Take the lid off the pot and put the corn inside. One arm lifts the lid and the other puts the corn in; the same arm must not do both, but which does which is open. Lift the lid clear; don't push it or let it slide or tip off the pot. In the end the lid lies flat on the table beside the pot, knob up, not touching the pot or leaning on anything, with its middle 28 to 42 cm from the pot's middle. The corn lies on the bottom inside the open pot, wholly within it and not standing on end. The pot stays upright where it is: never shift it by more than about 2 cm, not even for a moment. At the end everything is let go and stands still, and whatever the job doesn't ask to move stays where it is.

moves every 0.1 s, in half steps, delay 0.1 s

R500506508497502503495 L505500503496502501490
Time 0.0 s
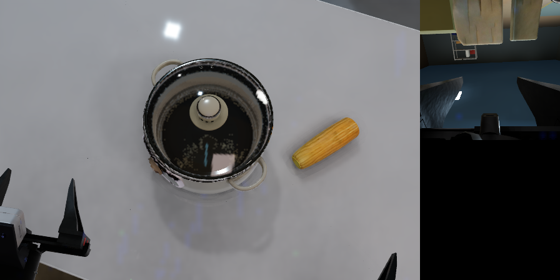C573 R568644254522511597403496523084 L444646283514511598401493515084

R498514517491506506495 L512502506494502501490
R498522535485512514500 L526504515487504505494
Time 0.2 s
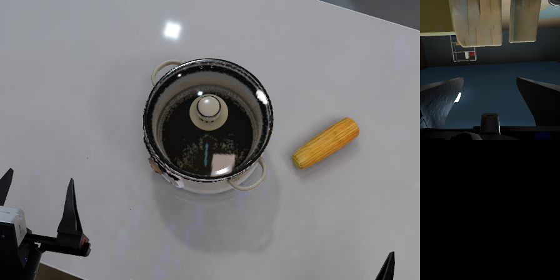C573 R567646255522515597403496522081 L444646283515512598401493515078

R499524549482518519500 L532504522483504506500
R499534568475526524500 L551504536474508510500
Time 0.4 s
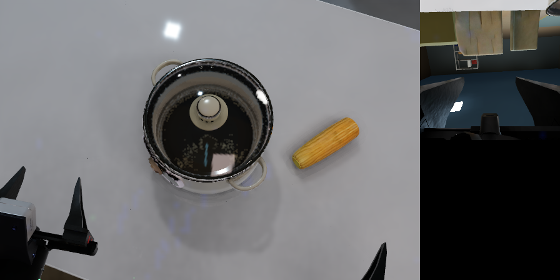C573 R566650259524524594404494526080 L448647284517518597402492519075

R498544580470532529500 L566508547464512512500
R498558591467536534500 L582516553458516514500
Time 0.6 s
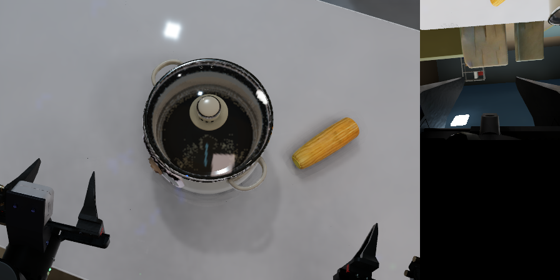C573 R565655265528537588406490534080 L453648287520529594403490524075

R495572595463536537500 L586526554452516515500
R490588592459534538500 L588540552450514515500
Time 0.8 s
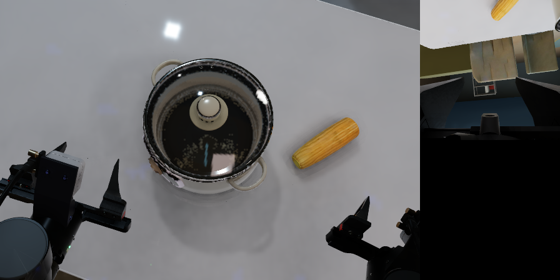C573 R565661274533551579412486545080 L462649292524542588405490531075

R489596587457534536500 L585550548448514516500
R489606578457532534500 L584558545448516516500
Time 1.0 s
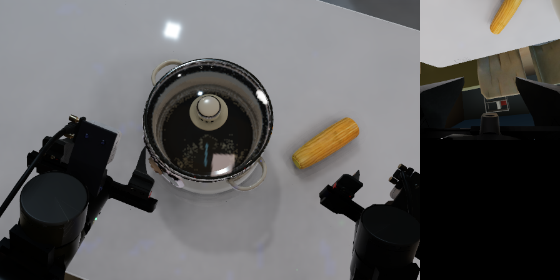C573 R564670284533565568419483556080 L470651298525556579408490537075

R490612574456530533500 L583562543448516516500
R489616568458528532500 L581570539450516515500
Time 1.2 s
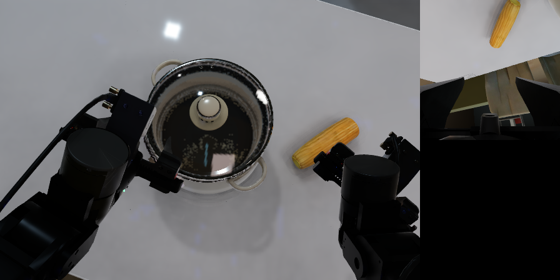C573 R563679293532577555426484566080 L479655303526569568410491544075

R488616564460528530500 L578574536450516515500
R489612552463524525500 L564572529456514514500
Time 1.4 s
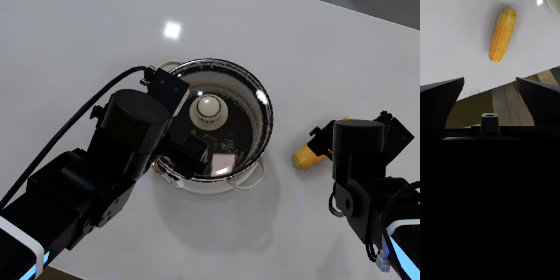C573 R562689301528586542434485573080 L487661307526579555413494549075

R489606541466520522500 L552564523462512513500
R493580524475516516500 L534554513472508511500
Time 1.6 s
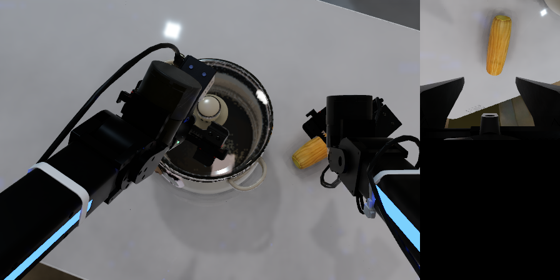C573 R561699308523592531440488579080 L494666311525586544415497553075

R496558511480512511500 L524544505479506509500
R498532500487506505500 L510532498487504505500
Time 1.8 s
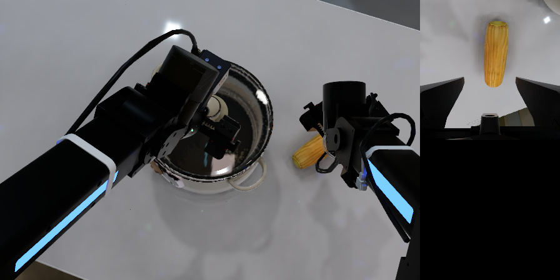C573 R560706310520595524444491582080 L497669313524590537417499555075

R501518494492504502500 L503524497493502504500
R500512490 L497520497495500503500
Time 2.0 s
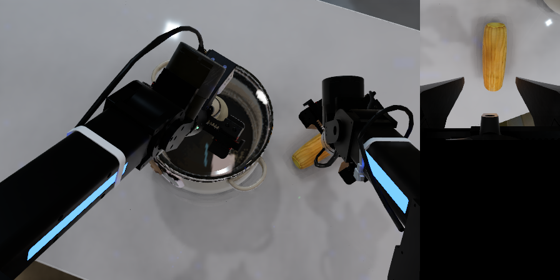C573 R560707311518596522445492583080 L498670313524590535417500556075

R502512491 L498520498495500503500
R502512491 L498518498495500503500
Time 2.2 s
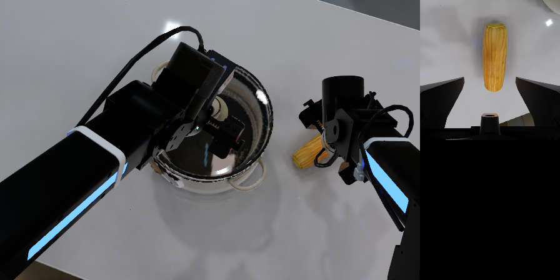C573 R560707311518596521446492584080 L498670313524591535417500556075

R502512491 L497518497
R501508494 L497514497
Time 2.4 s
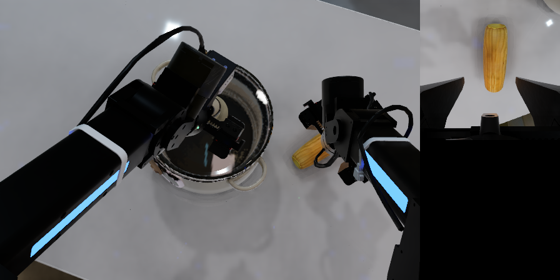C573 R560708311518596521446492584080 L498671312523591534417500556075

R501504496 L500508500
L500506500
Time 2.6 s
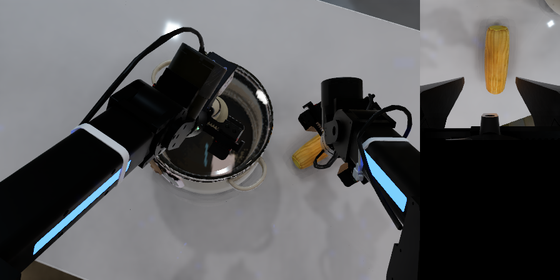C573 R559709310518596520446493584080 L498672312523591533417500556075

hold
hold
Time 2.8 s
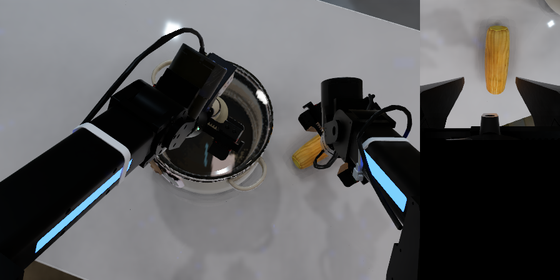C573 R560709310518596520446493584080 L498672312522592533417500556075

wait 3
R502510508502500500500 L502506508
R504520516504498499500 L504512516
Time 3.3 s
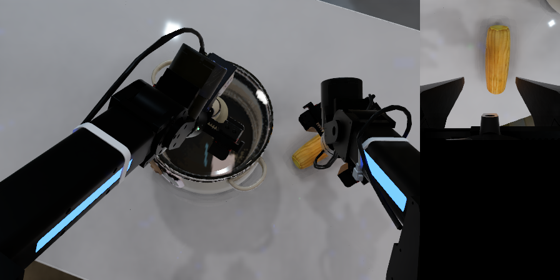C573 R560709310519596520446493584080 L498673312522592533417500556075

R509542529508498498500 L506524525500498500500
R513556538510498498500 L510532535
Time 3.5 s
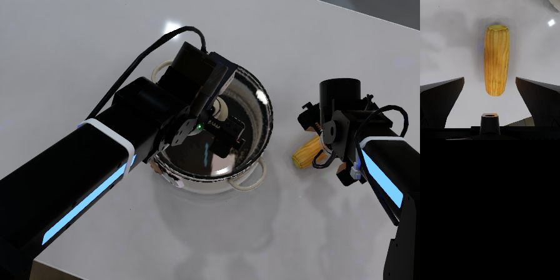C573 R560712312519596521446493584080 L498674314522592532417500556075

R511540528508498498500 L508524525
R509534521 L506522519
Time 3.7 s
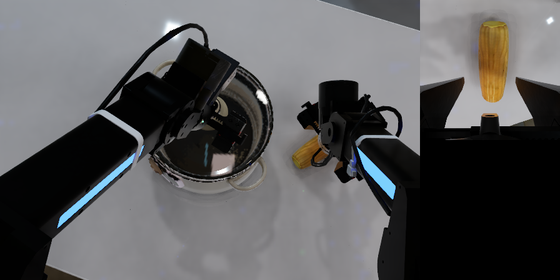C573 R561717314519596522446491584080 L499678317522592532417500556075

R512538524 L508524519503498497500
R510540518 L508526517
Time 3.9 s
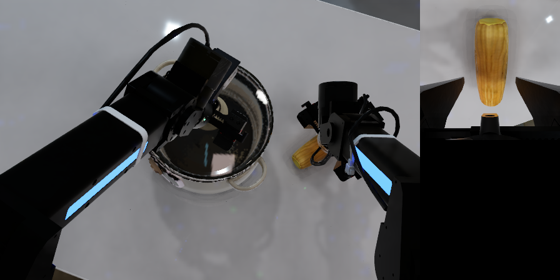C573 R562720316520595524446490584080 L500680318522592533417500556075

R508532508 L505522513
R502512510502498500463 L504510507500498500460
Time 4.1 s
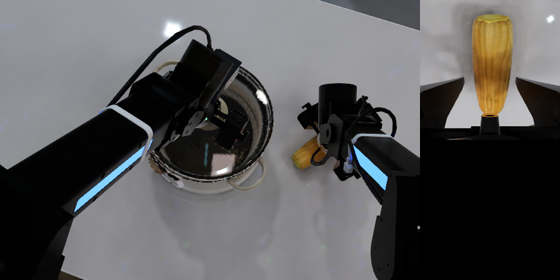C573 R563725317520595523446491584080 L500682319522592533417500556075

R502502508502498502463 L501504506500498500460
R501500504502498502477 L500498502500498500466
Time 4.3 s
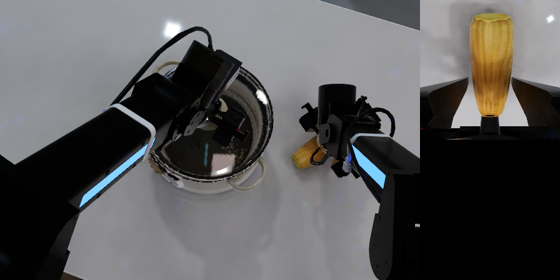C573 R563726318520595524446491584058 L500683320522592533417500555052

R500500502500498502493 L503500497500500498484
R498500502500498502494 L503500497500500498484
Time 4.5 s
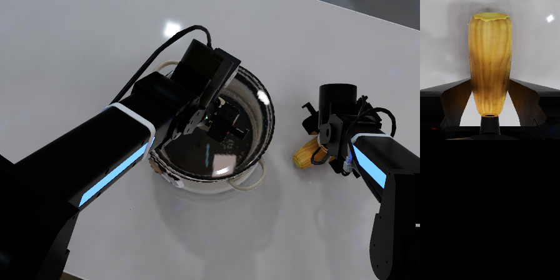C573 R563726318520595524446490584049 L500683320521592534417499555043

R498500502500498502494 L504500499500500498484
R498484500500498500504 L504496499
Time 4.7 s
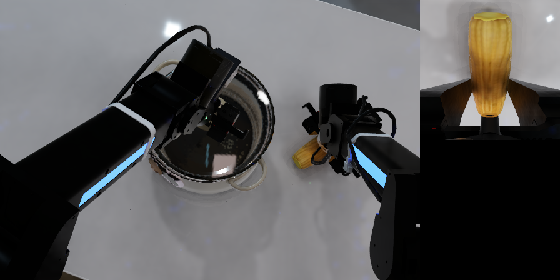C573 R563726318520595524446490584049 L500683320521592534417499555043

R498470500 L503490497
R498442500500496500500 L503484497
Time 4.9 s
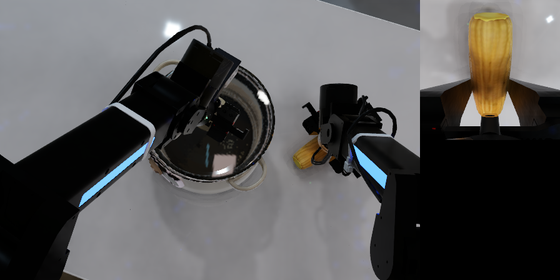C573 R563725318520595524446491583049 L500683320521592534417499555043

R497422505502492500500 L503480497
R497426503502490500500 L504476499
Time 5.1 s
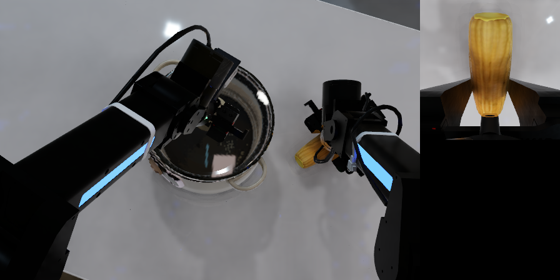C573 R564720318519595524445491583049 L499683320520592533416499555043

R494428501500482498500 L508468500
R493428495498476498500 L508462500
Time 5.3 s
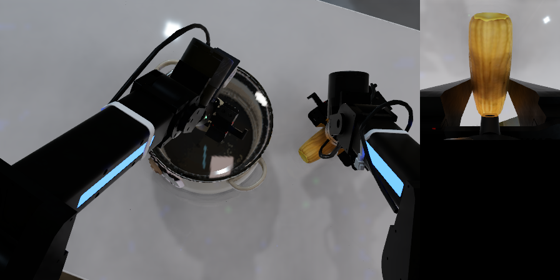C573 R564713318519595525442490581049 L499682320520592532416499555043

R495422497500472498500 L509458502
R496446501500480498500 L507462513507500496490
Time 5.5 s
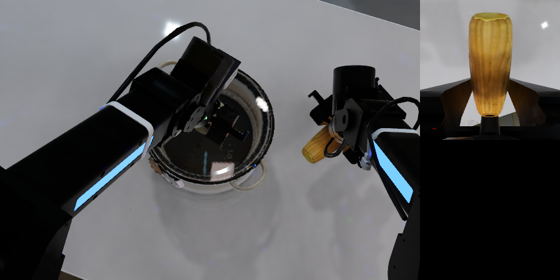C573 R564706318517595526436491576049 L500681318520593530417501555043

R498454498500482498500 L506462517509500496490
R497456497498484498500 L504462518508500498490
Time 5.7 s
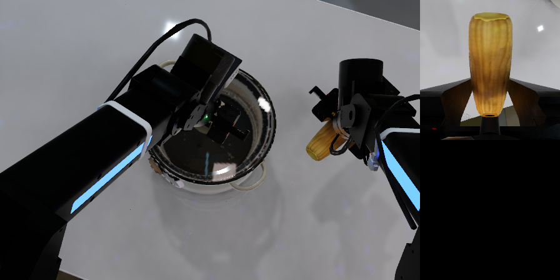C573 R563701318516595527431491572049 L500679318521593530417501556043

R498450500500484500500 L504462516508500498490
R499456504502486500500 L504462516510498498490
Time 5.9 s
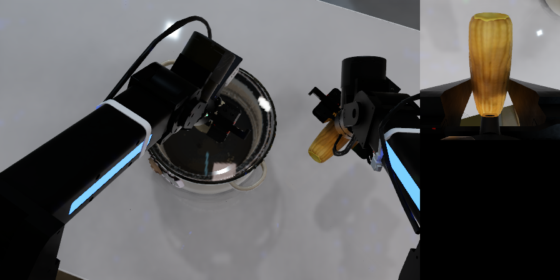C573 R563698318515595527428492569049 L500678318521593529417501555043

R498464502502488500500 L502466516510498498490
R498472502502492500500 L504470516508500498490
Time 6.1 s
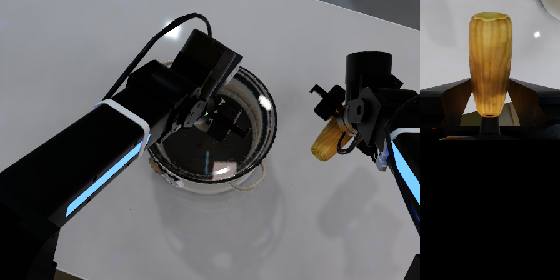C573 R563695318514595528425492566049 L500676318521593529417501555043

R498474502502494500500 L504472518508500498490
R499474504502494500500 L504472518510500498490
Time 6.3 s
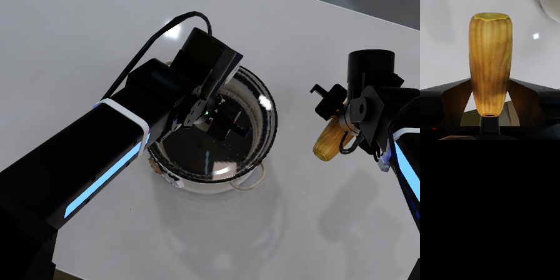C573 R563693317514595528423493564049 L500675318521593529417501555043

R499474504502494500500 L502472516510500498490
R499474504502494502500 L502472516510500498490
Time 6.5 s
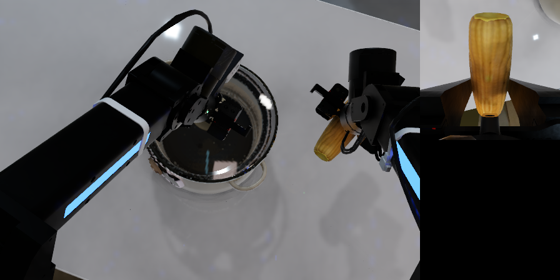C573 R563692317514595528422493563049 L500675318521593529417501555043

R499474504502494502500 L504470516507500496490
R499478504 L504474516507498496490
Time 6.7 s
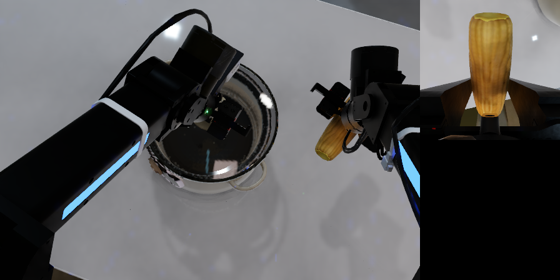C573 R563690317513595528421493561049 L500674318521593530417501555043

R499484504 L502476518510498498490
R499488504 L502478518510500498490
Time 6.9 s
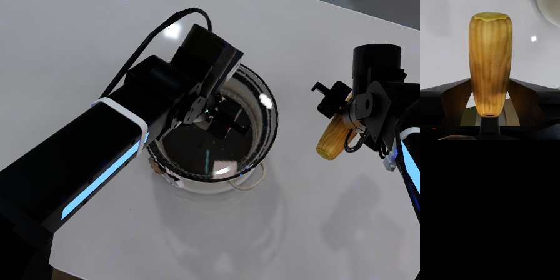C573 R563689317513595528421493560049 L500674318521593529417501555043

R499490504 L502478518510500498490
R499490504 L504478516510500498490
R499490504 L502478516510500498490
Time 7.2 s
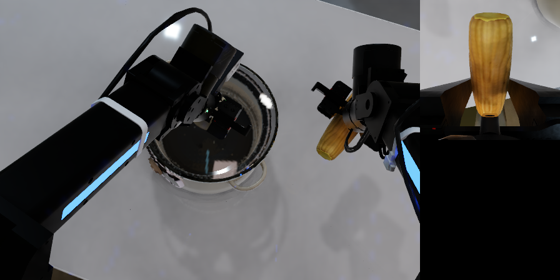C573 R563689317513595528421493560049 L500674318521593529417501555043

R499492504 L504482516508500498490
R500494502 L501488512
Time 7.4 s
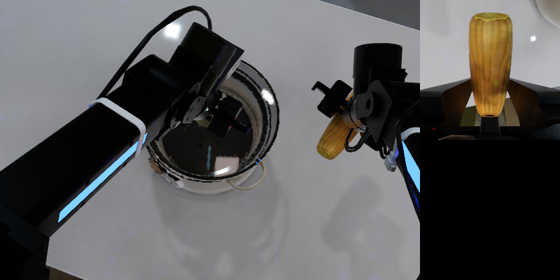C573 R563689318513595529421492560049 L500672319522592531417501555043

L499494506
hold
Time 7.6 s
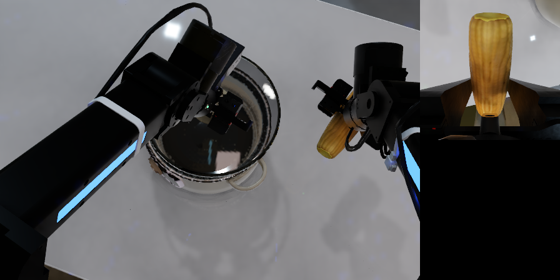C573 R563688318512595529421492560049 L500671319522592532417500555043

hold
hold
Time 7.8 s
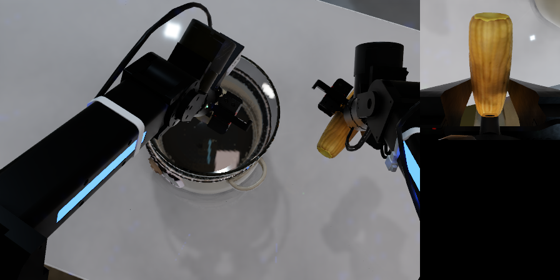C573 R563688318512595529420492560049 L500671320522592533417500555043

R488496501500494498500 L488500509500496500490
R476492501500486498500 L473500518500492500490
R448480504500474498500 L443502539500484500490
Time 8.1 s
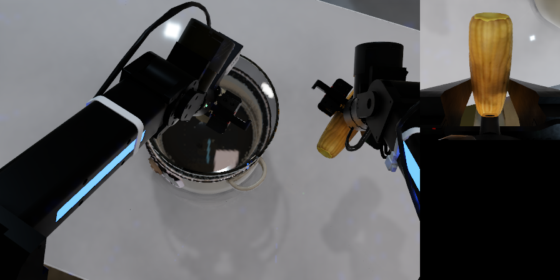C573 R562688318512595529420492559049 L499671320521592533416500554043

R426472507500464498500 L422504553500480498490
R401466508499452496500 L400508566500476500490
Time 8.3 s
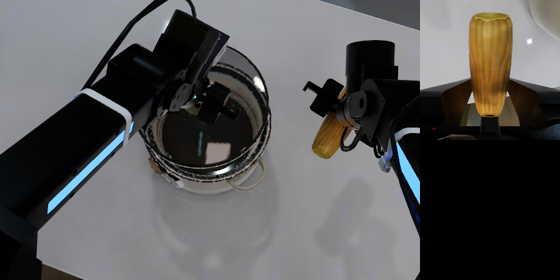C573 R557686318510595530415493552049 L493671325520592535413500550043

R391466508499446494500 L393510569498474500490
R383472508499444494500 L393510569498474500490
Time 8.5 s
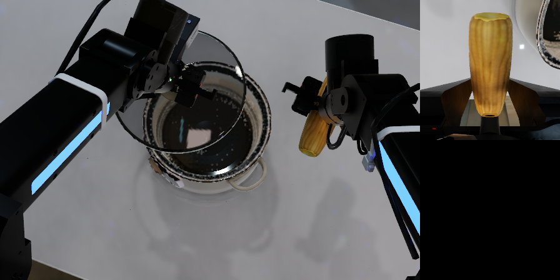C573 R548682319507595532408494538049 L483671332516592537409500542043

R382480506497444495500 L392508567498474498490
R382496504495446495500 L394510565498474498490
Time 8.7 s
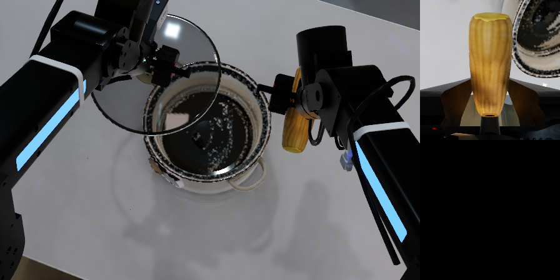C573 R537678321502594533402495520049 L472671339512591539405499533043

R381506500495446495500 L393512563496474499490
R380510503497448495500 L393514563496474499490
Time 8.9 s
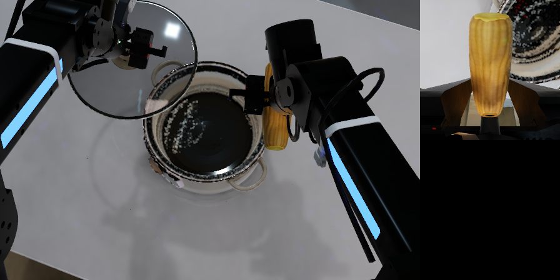C573 R526678322498595533400497503049 L462672347509591540403499524043

R380514503497448495500 L393516563496474499490
R396528501495454495500 L404534557495476497490
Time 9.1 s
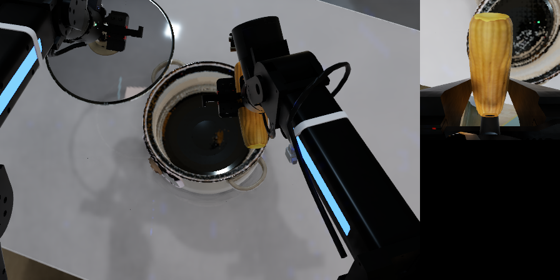C573 R515678323494595532401498487049 L451672354505591541401499515043

R412542499495460497500 L415552550495478497490
R438564498495472497500 L440584534495482497490
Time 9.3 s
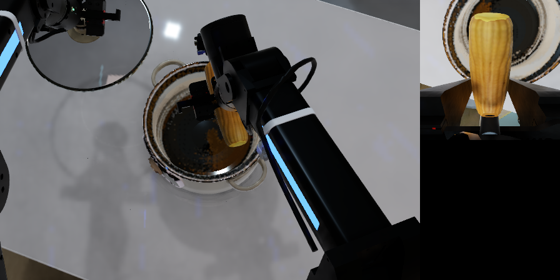C573 R505680323490595530404499473049 L441675360502591542400499507043

R454580498497480497500 L458604522495486497490
R474598502500488498500 L482622512498494498490
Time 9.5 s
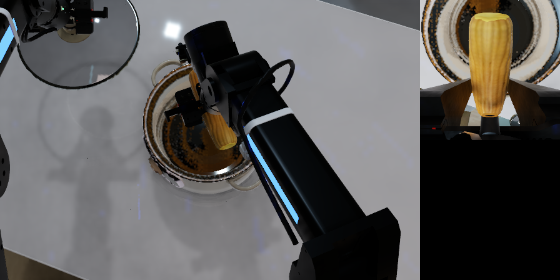C573 R500686323489595528406500465049 L435683363500591540400499502043

R484612504 L495630507
R491604504 L501624504
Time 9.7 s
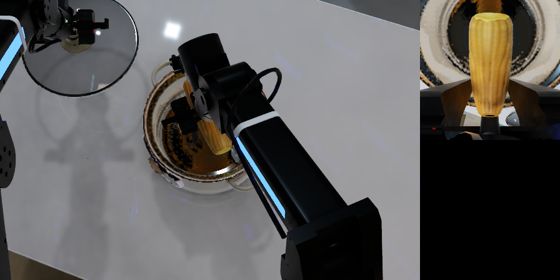C573 R498695323489596527408500462049 L433695364499592540400499500043

R495588505 L504616501
R497562507 L504588501
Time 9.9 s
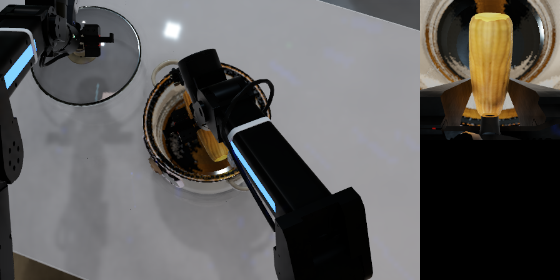C573 R498705323489596527408501461049 L433706364499592540400499500043

R497546505 L504562501
R496534501 L504540501
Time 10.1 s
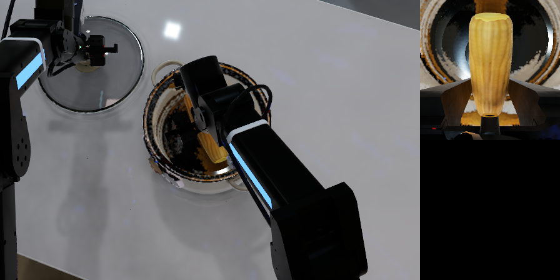C573 R498710323489596528408501462049 L433714364500592539400499501043

R496528499 L504528501
R498520498 L504520499
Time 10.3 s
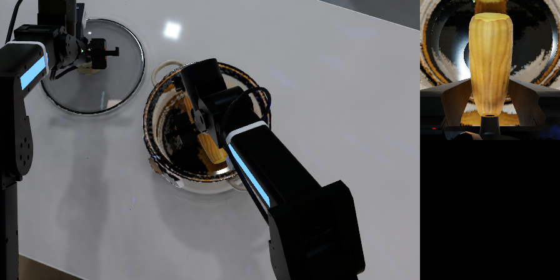C573 R498712324489595528408501462049 L433717364500592540400499501043

R500516498 L504512499
R499512496 L503506497
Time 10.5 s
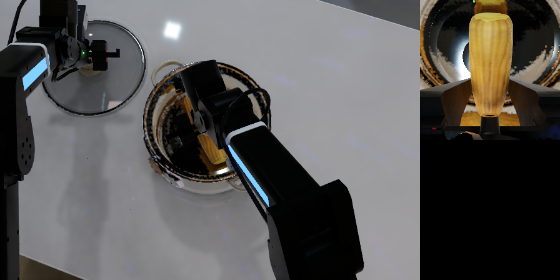C573 R498713324489595528408501462049 L433718364500592540400499501043

R499510496 L503508497
R499510496 L503508495
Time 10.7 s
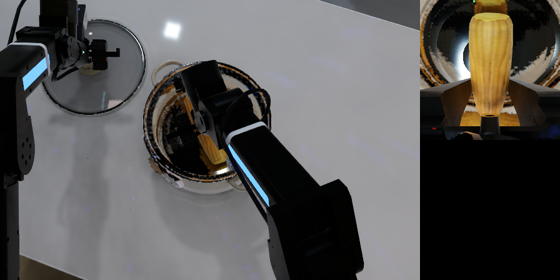C573 R498713324489595528408501462049 L433718364500591541400499501043

R498508498 L503508495
R498508498 L501506496
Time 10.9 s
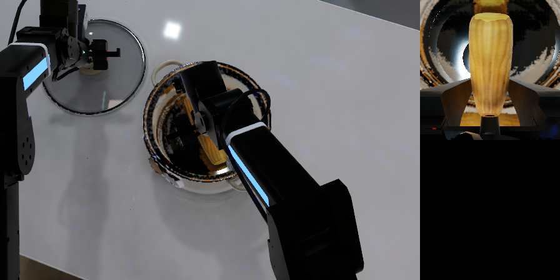C573 R498713324489595528408501462049 L433718364500591541400499500043

R500506498 L501506496
L501506496
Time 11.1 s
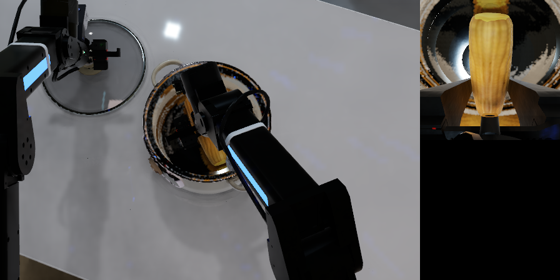C573 R498714323489596528408501461049 L433718364500591541400499500043

L502506498
L502504498
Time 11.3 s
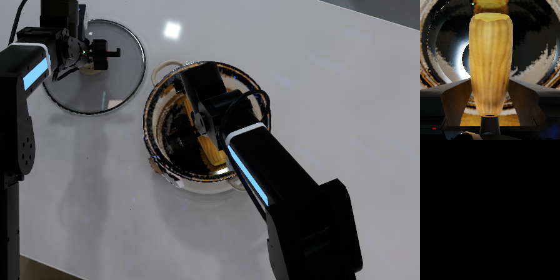C573 R498714323489595528408501462049 L433718364499591541400499500043

L501504496
hold
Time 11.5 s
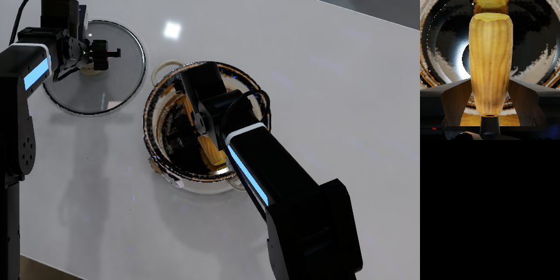C573 R498714323489595528408501462049 L433718364499591541400499500043

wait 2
R500500500500500500519 L502502498498498498532
R500498500500500500519 L502500498498498498532
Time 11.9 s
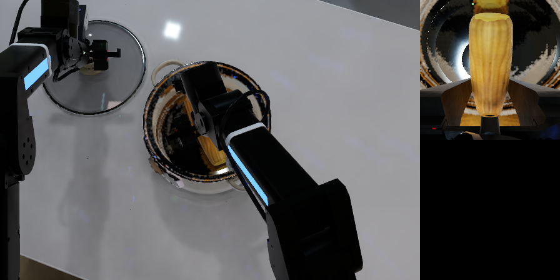C573 R498714323489595528408501462052 L433718364499591541400499500047

R500498500500500500512 L499502496498500500523
R500496500 L496504493496500501505
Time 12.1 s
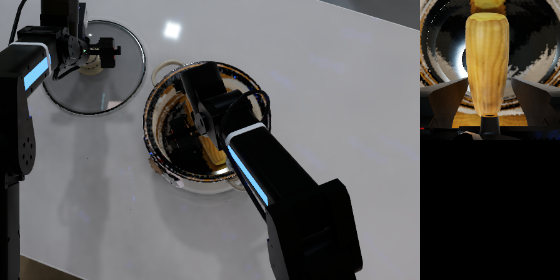C573 R498714323489595528408501462066 L434717365500591542400501499071

R500486500 L498500490
R500474500502500502500 L498494490
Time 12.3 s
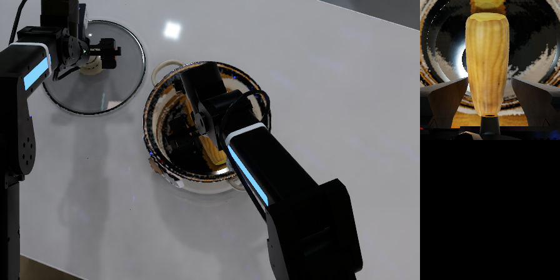C573 R498714323489595528408501461066 L434718365500591541400501499073

R501442496505500503500 L497484488
R501416496509500504500 L497474486
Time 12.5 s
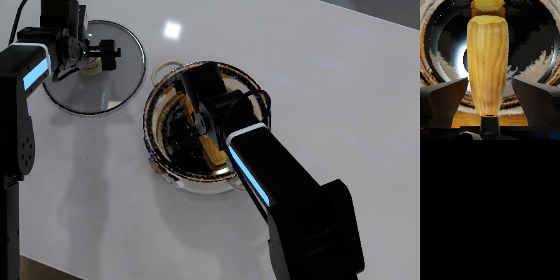C573 R498712322489596528408501461066 L434717363500592540400501499074

R503394487509500504500 L496462482
R505386476509500504500 L498454480
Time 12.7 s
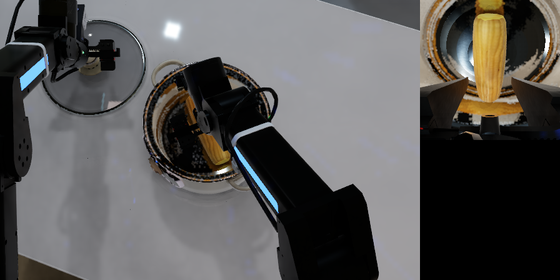C573 R499704322488595530408501462066 L434715362500592540400501499074

R515388466507502505500 L497444478
R524394462507504503500 L498442474
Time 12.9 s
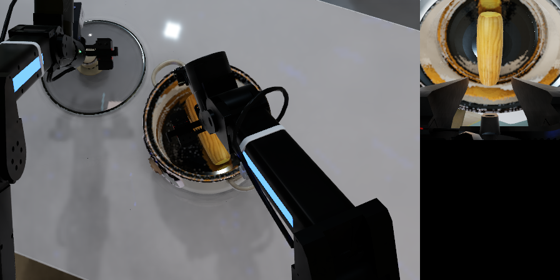C573 R500693320487594533408500461066 L434710360500591541400501499074

R547418453504508501500 L497440470
R568436446504512501500 L497440468
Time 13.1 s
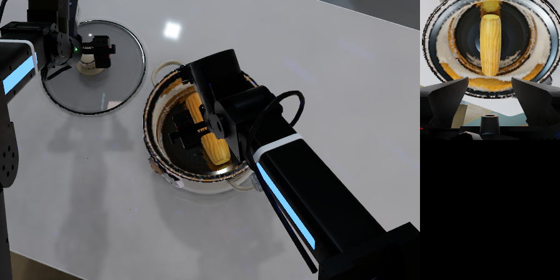C573 R502683315486593535407500462066 L434704358500591541400501499074

R586458446504516501500 L495444470
R593468450507518503500 L496448472
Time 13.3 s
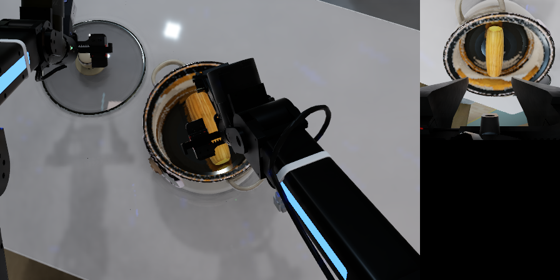C573 R509679309487593535406500466066 L434698356500591541400501499074

R588474455507518503500 L496460474
R579476458507516503500 L497466478
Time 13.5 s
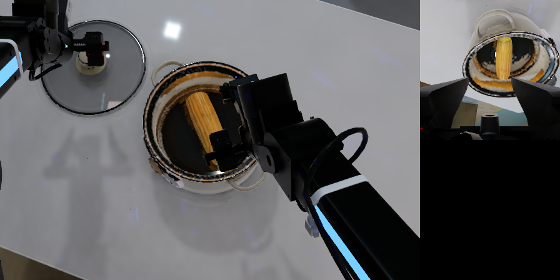C573 R519676304489592537404500471066 L434693354500591541400501499074

R555480471507512503500 L498478484
R539484481504508501500 L497484486
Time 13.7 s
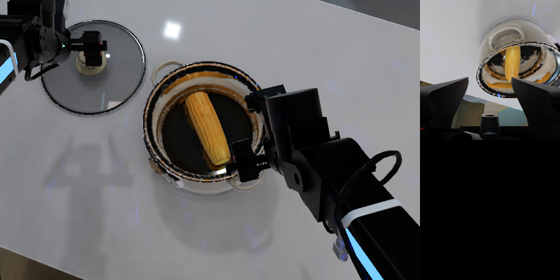C573 R526675299491592539403500476066 L434690352500591541400501499074

R517488494 L496492491
R506490501 L497496495
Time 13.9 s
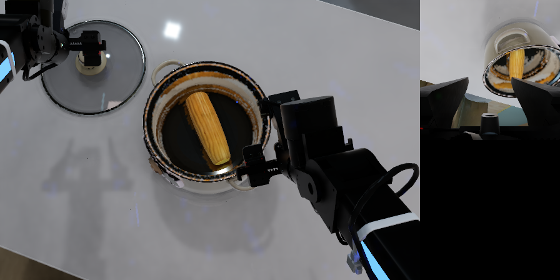C573 R529674298491592539402500478066 L434689351500591541400501499074

R500492502 L497498497
R500494500 L497498497
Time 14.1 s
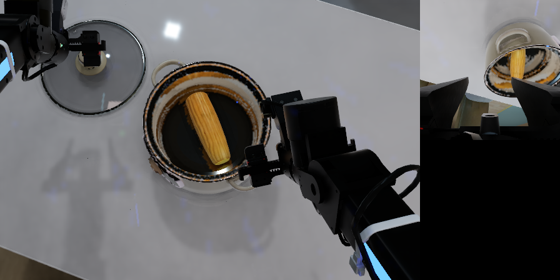C573 R530674298492591540402500479066 L434689351500591541400501499074

R500494500 L497498497
R500494502 L497498497
R500496502
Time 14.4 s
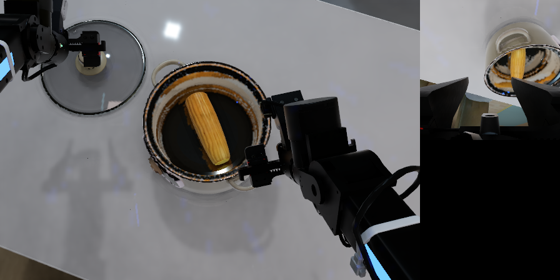C573 R530674298491591540402500479066 L434689351500591540400501499074

hold
hold
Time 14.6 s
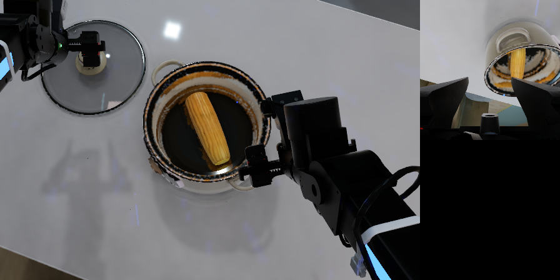C573 R530674298491591540402500479066 L434688351500592540400501499074

hold
hold
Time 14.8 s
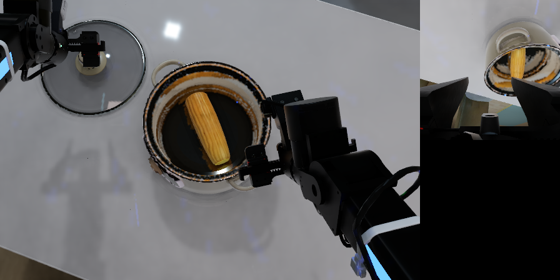C573 R530673298491591540402500479066 L434688351500592540400501499074

hold
hold
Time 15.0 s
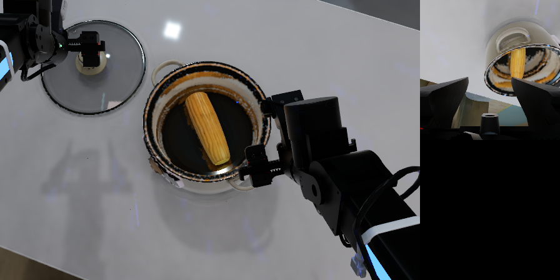C573 R530673298491591540402500479066 L434688351500592540400501499074

hold
hold
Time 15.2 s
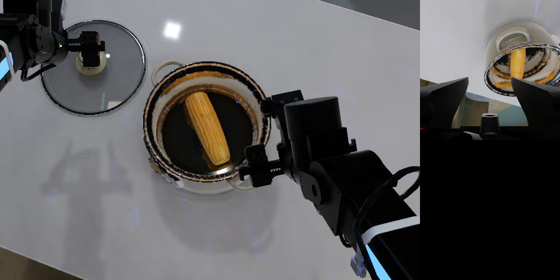C573 R530673298491591540402500479066 L434688351500592540400501499074

hold
hold
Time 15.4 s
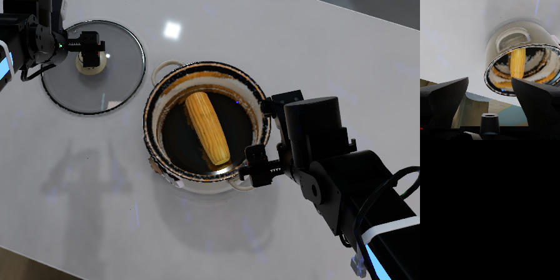C573 R530673298491591540402500479066 L434688351500592540400501499074

hold
hold
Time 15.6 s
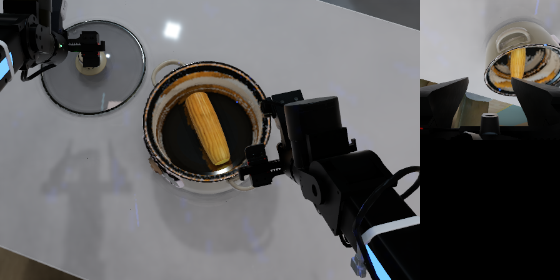C573 R530673298491591540402500479066 L434688351500592540400501499074

done
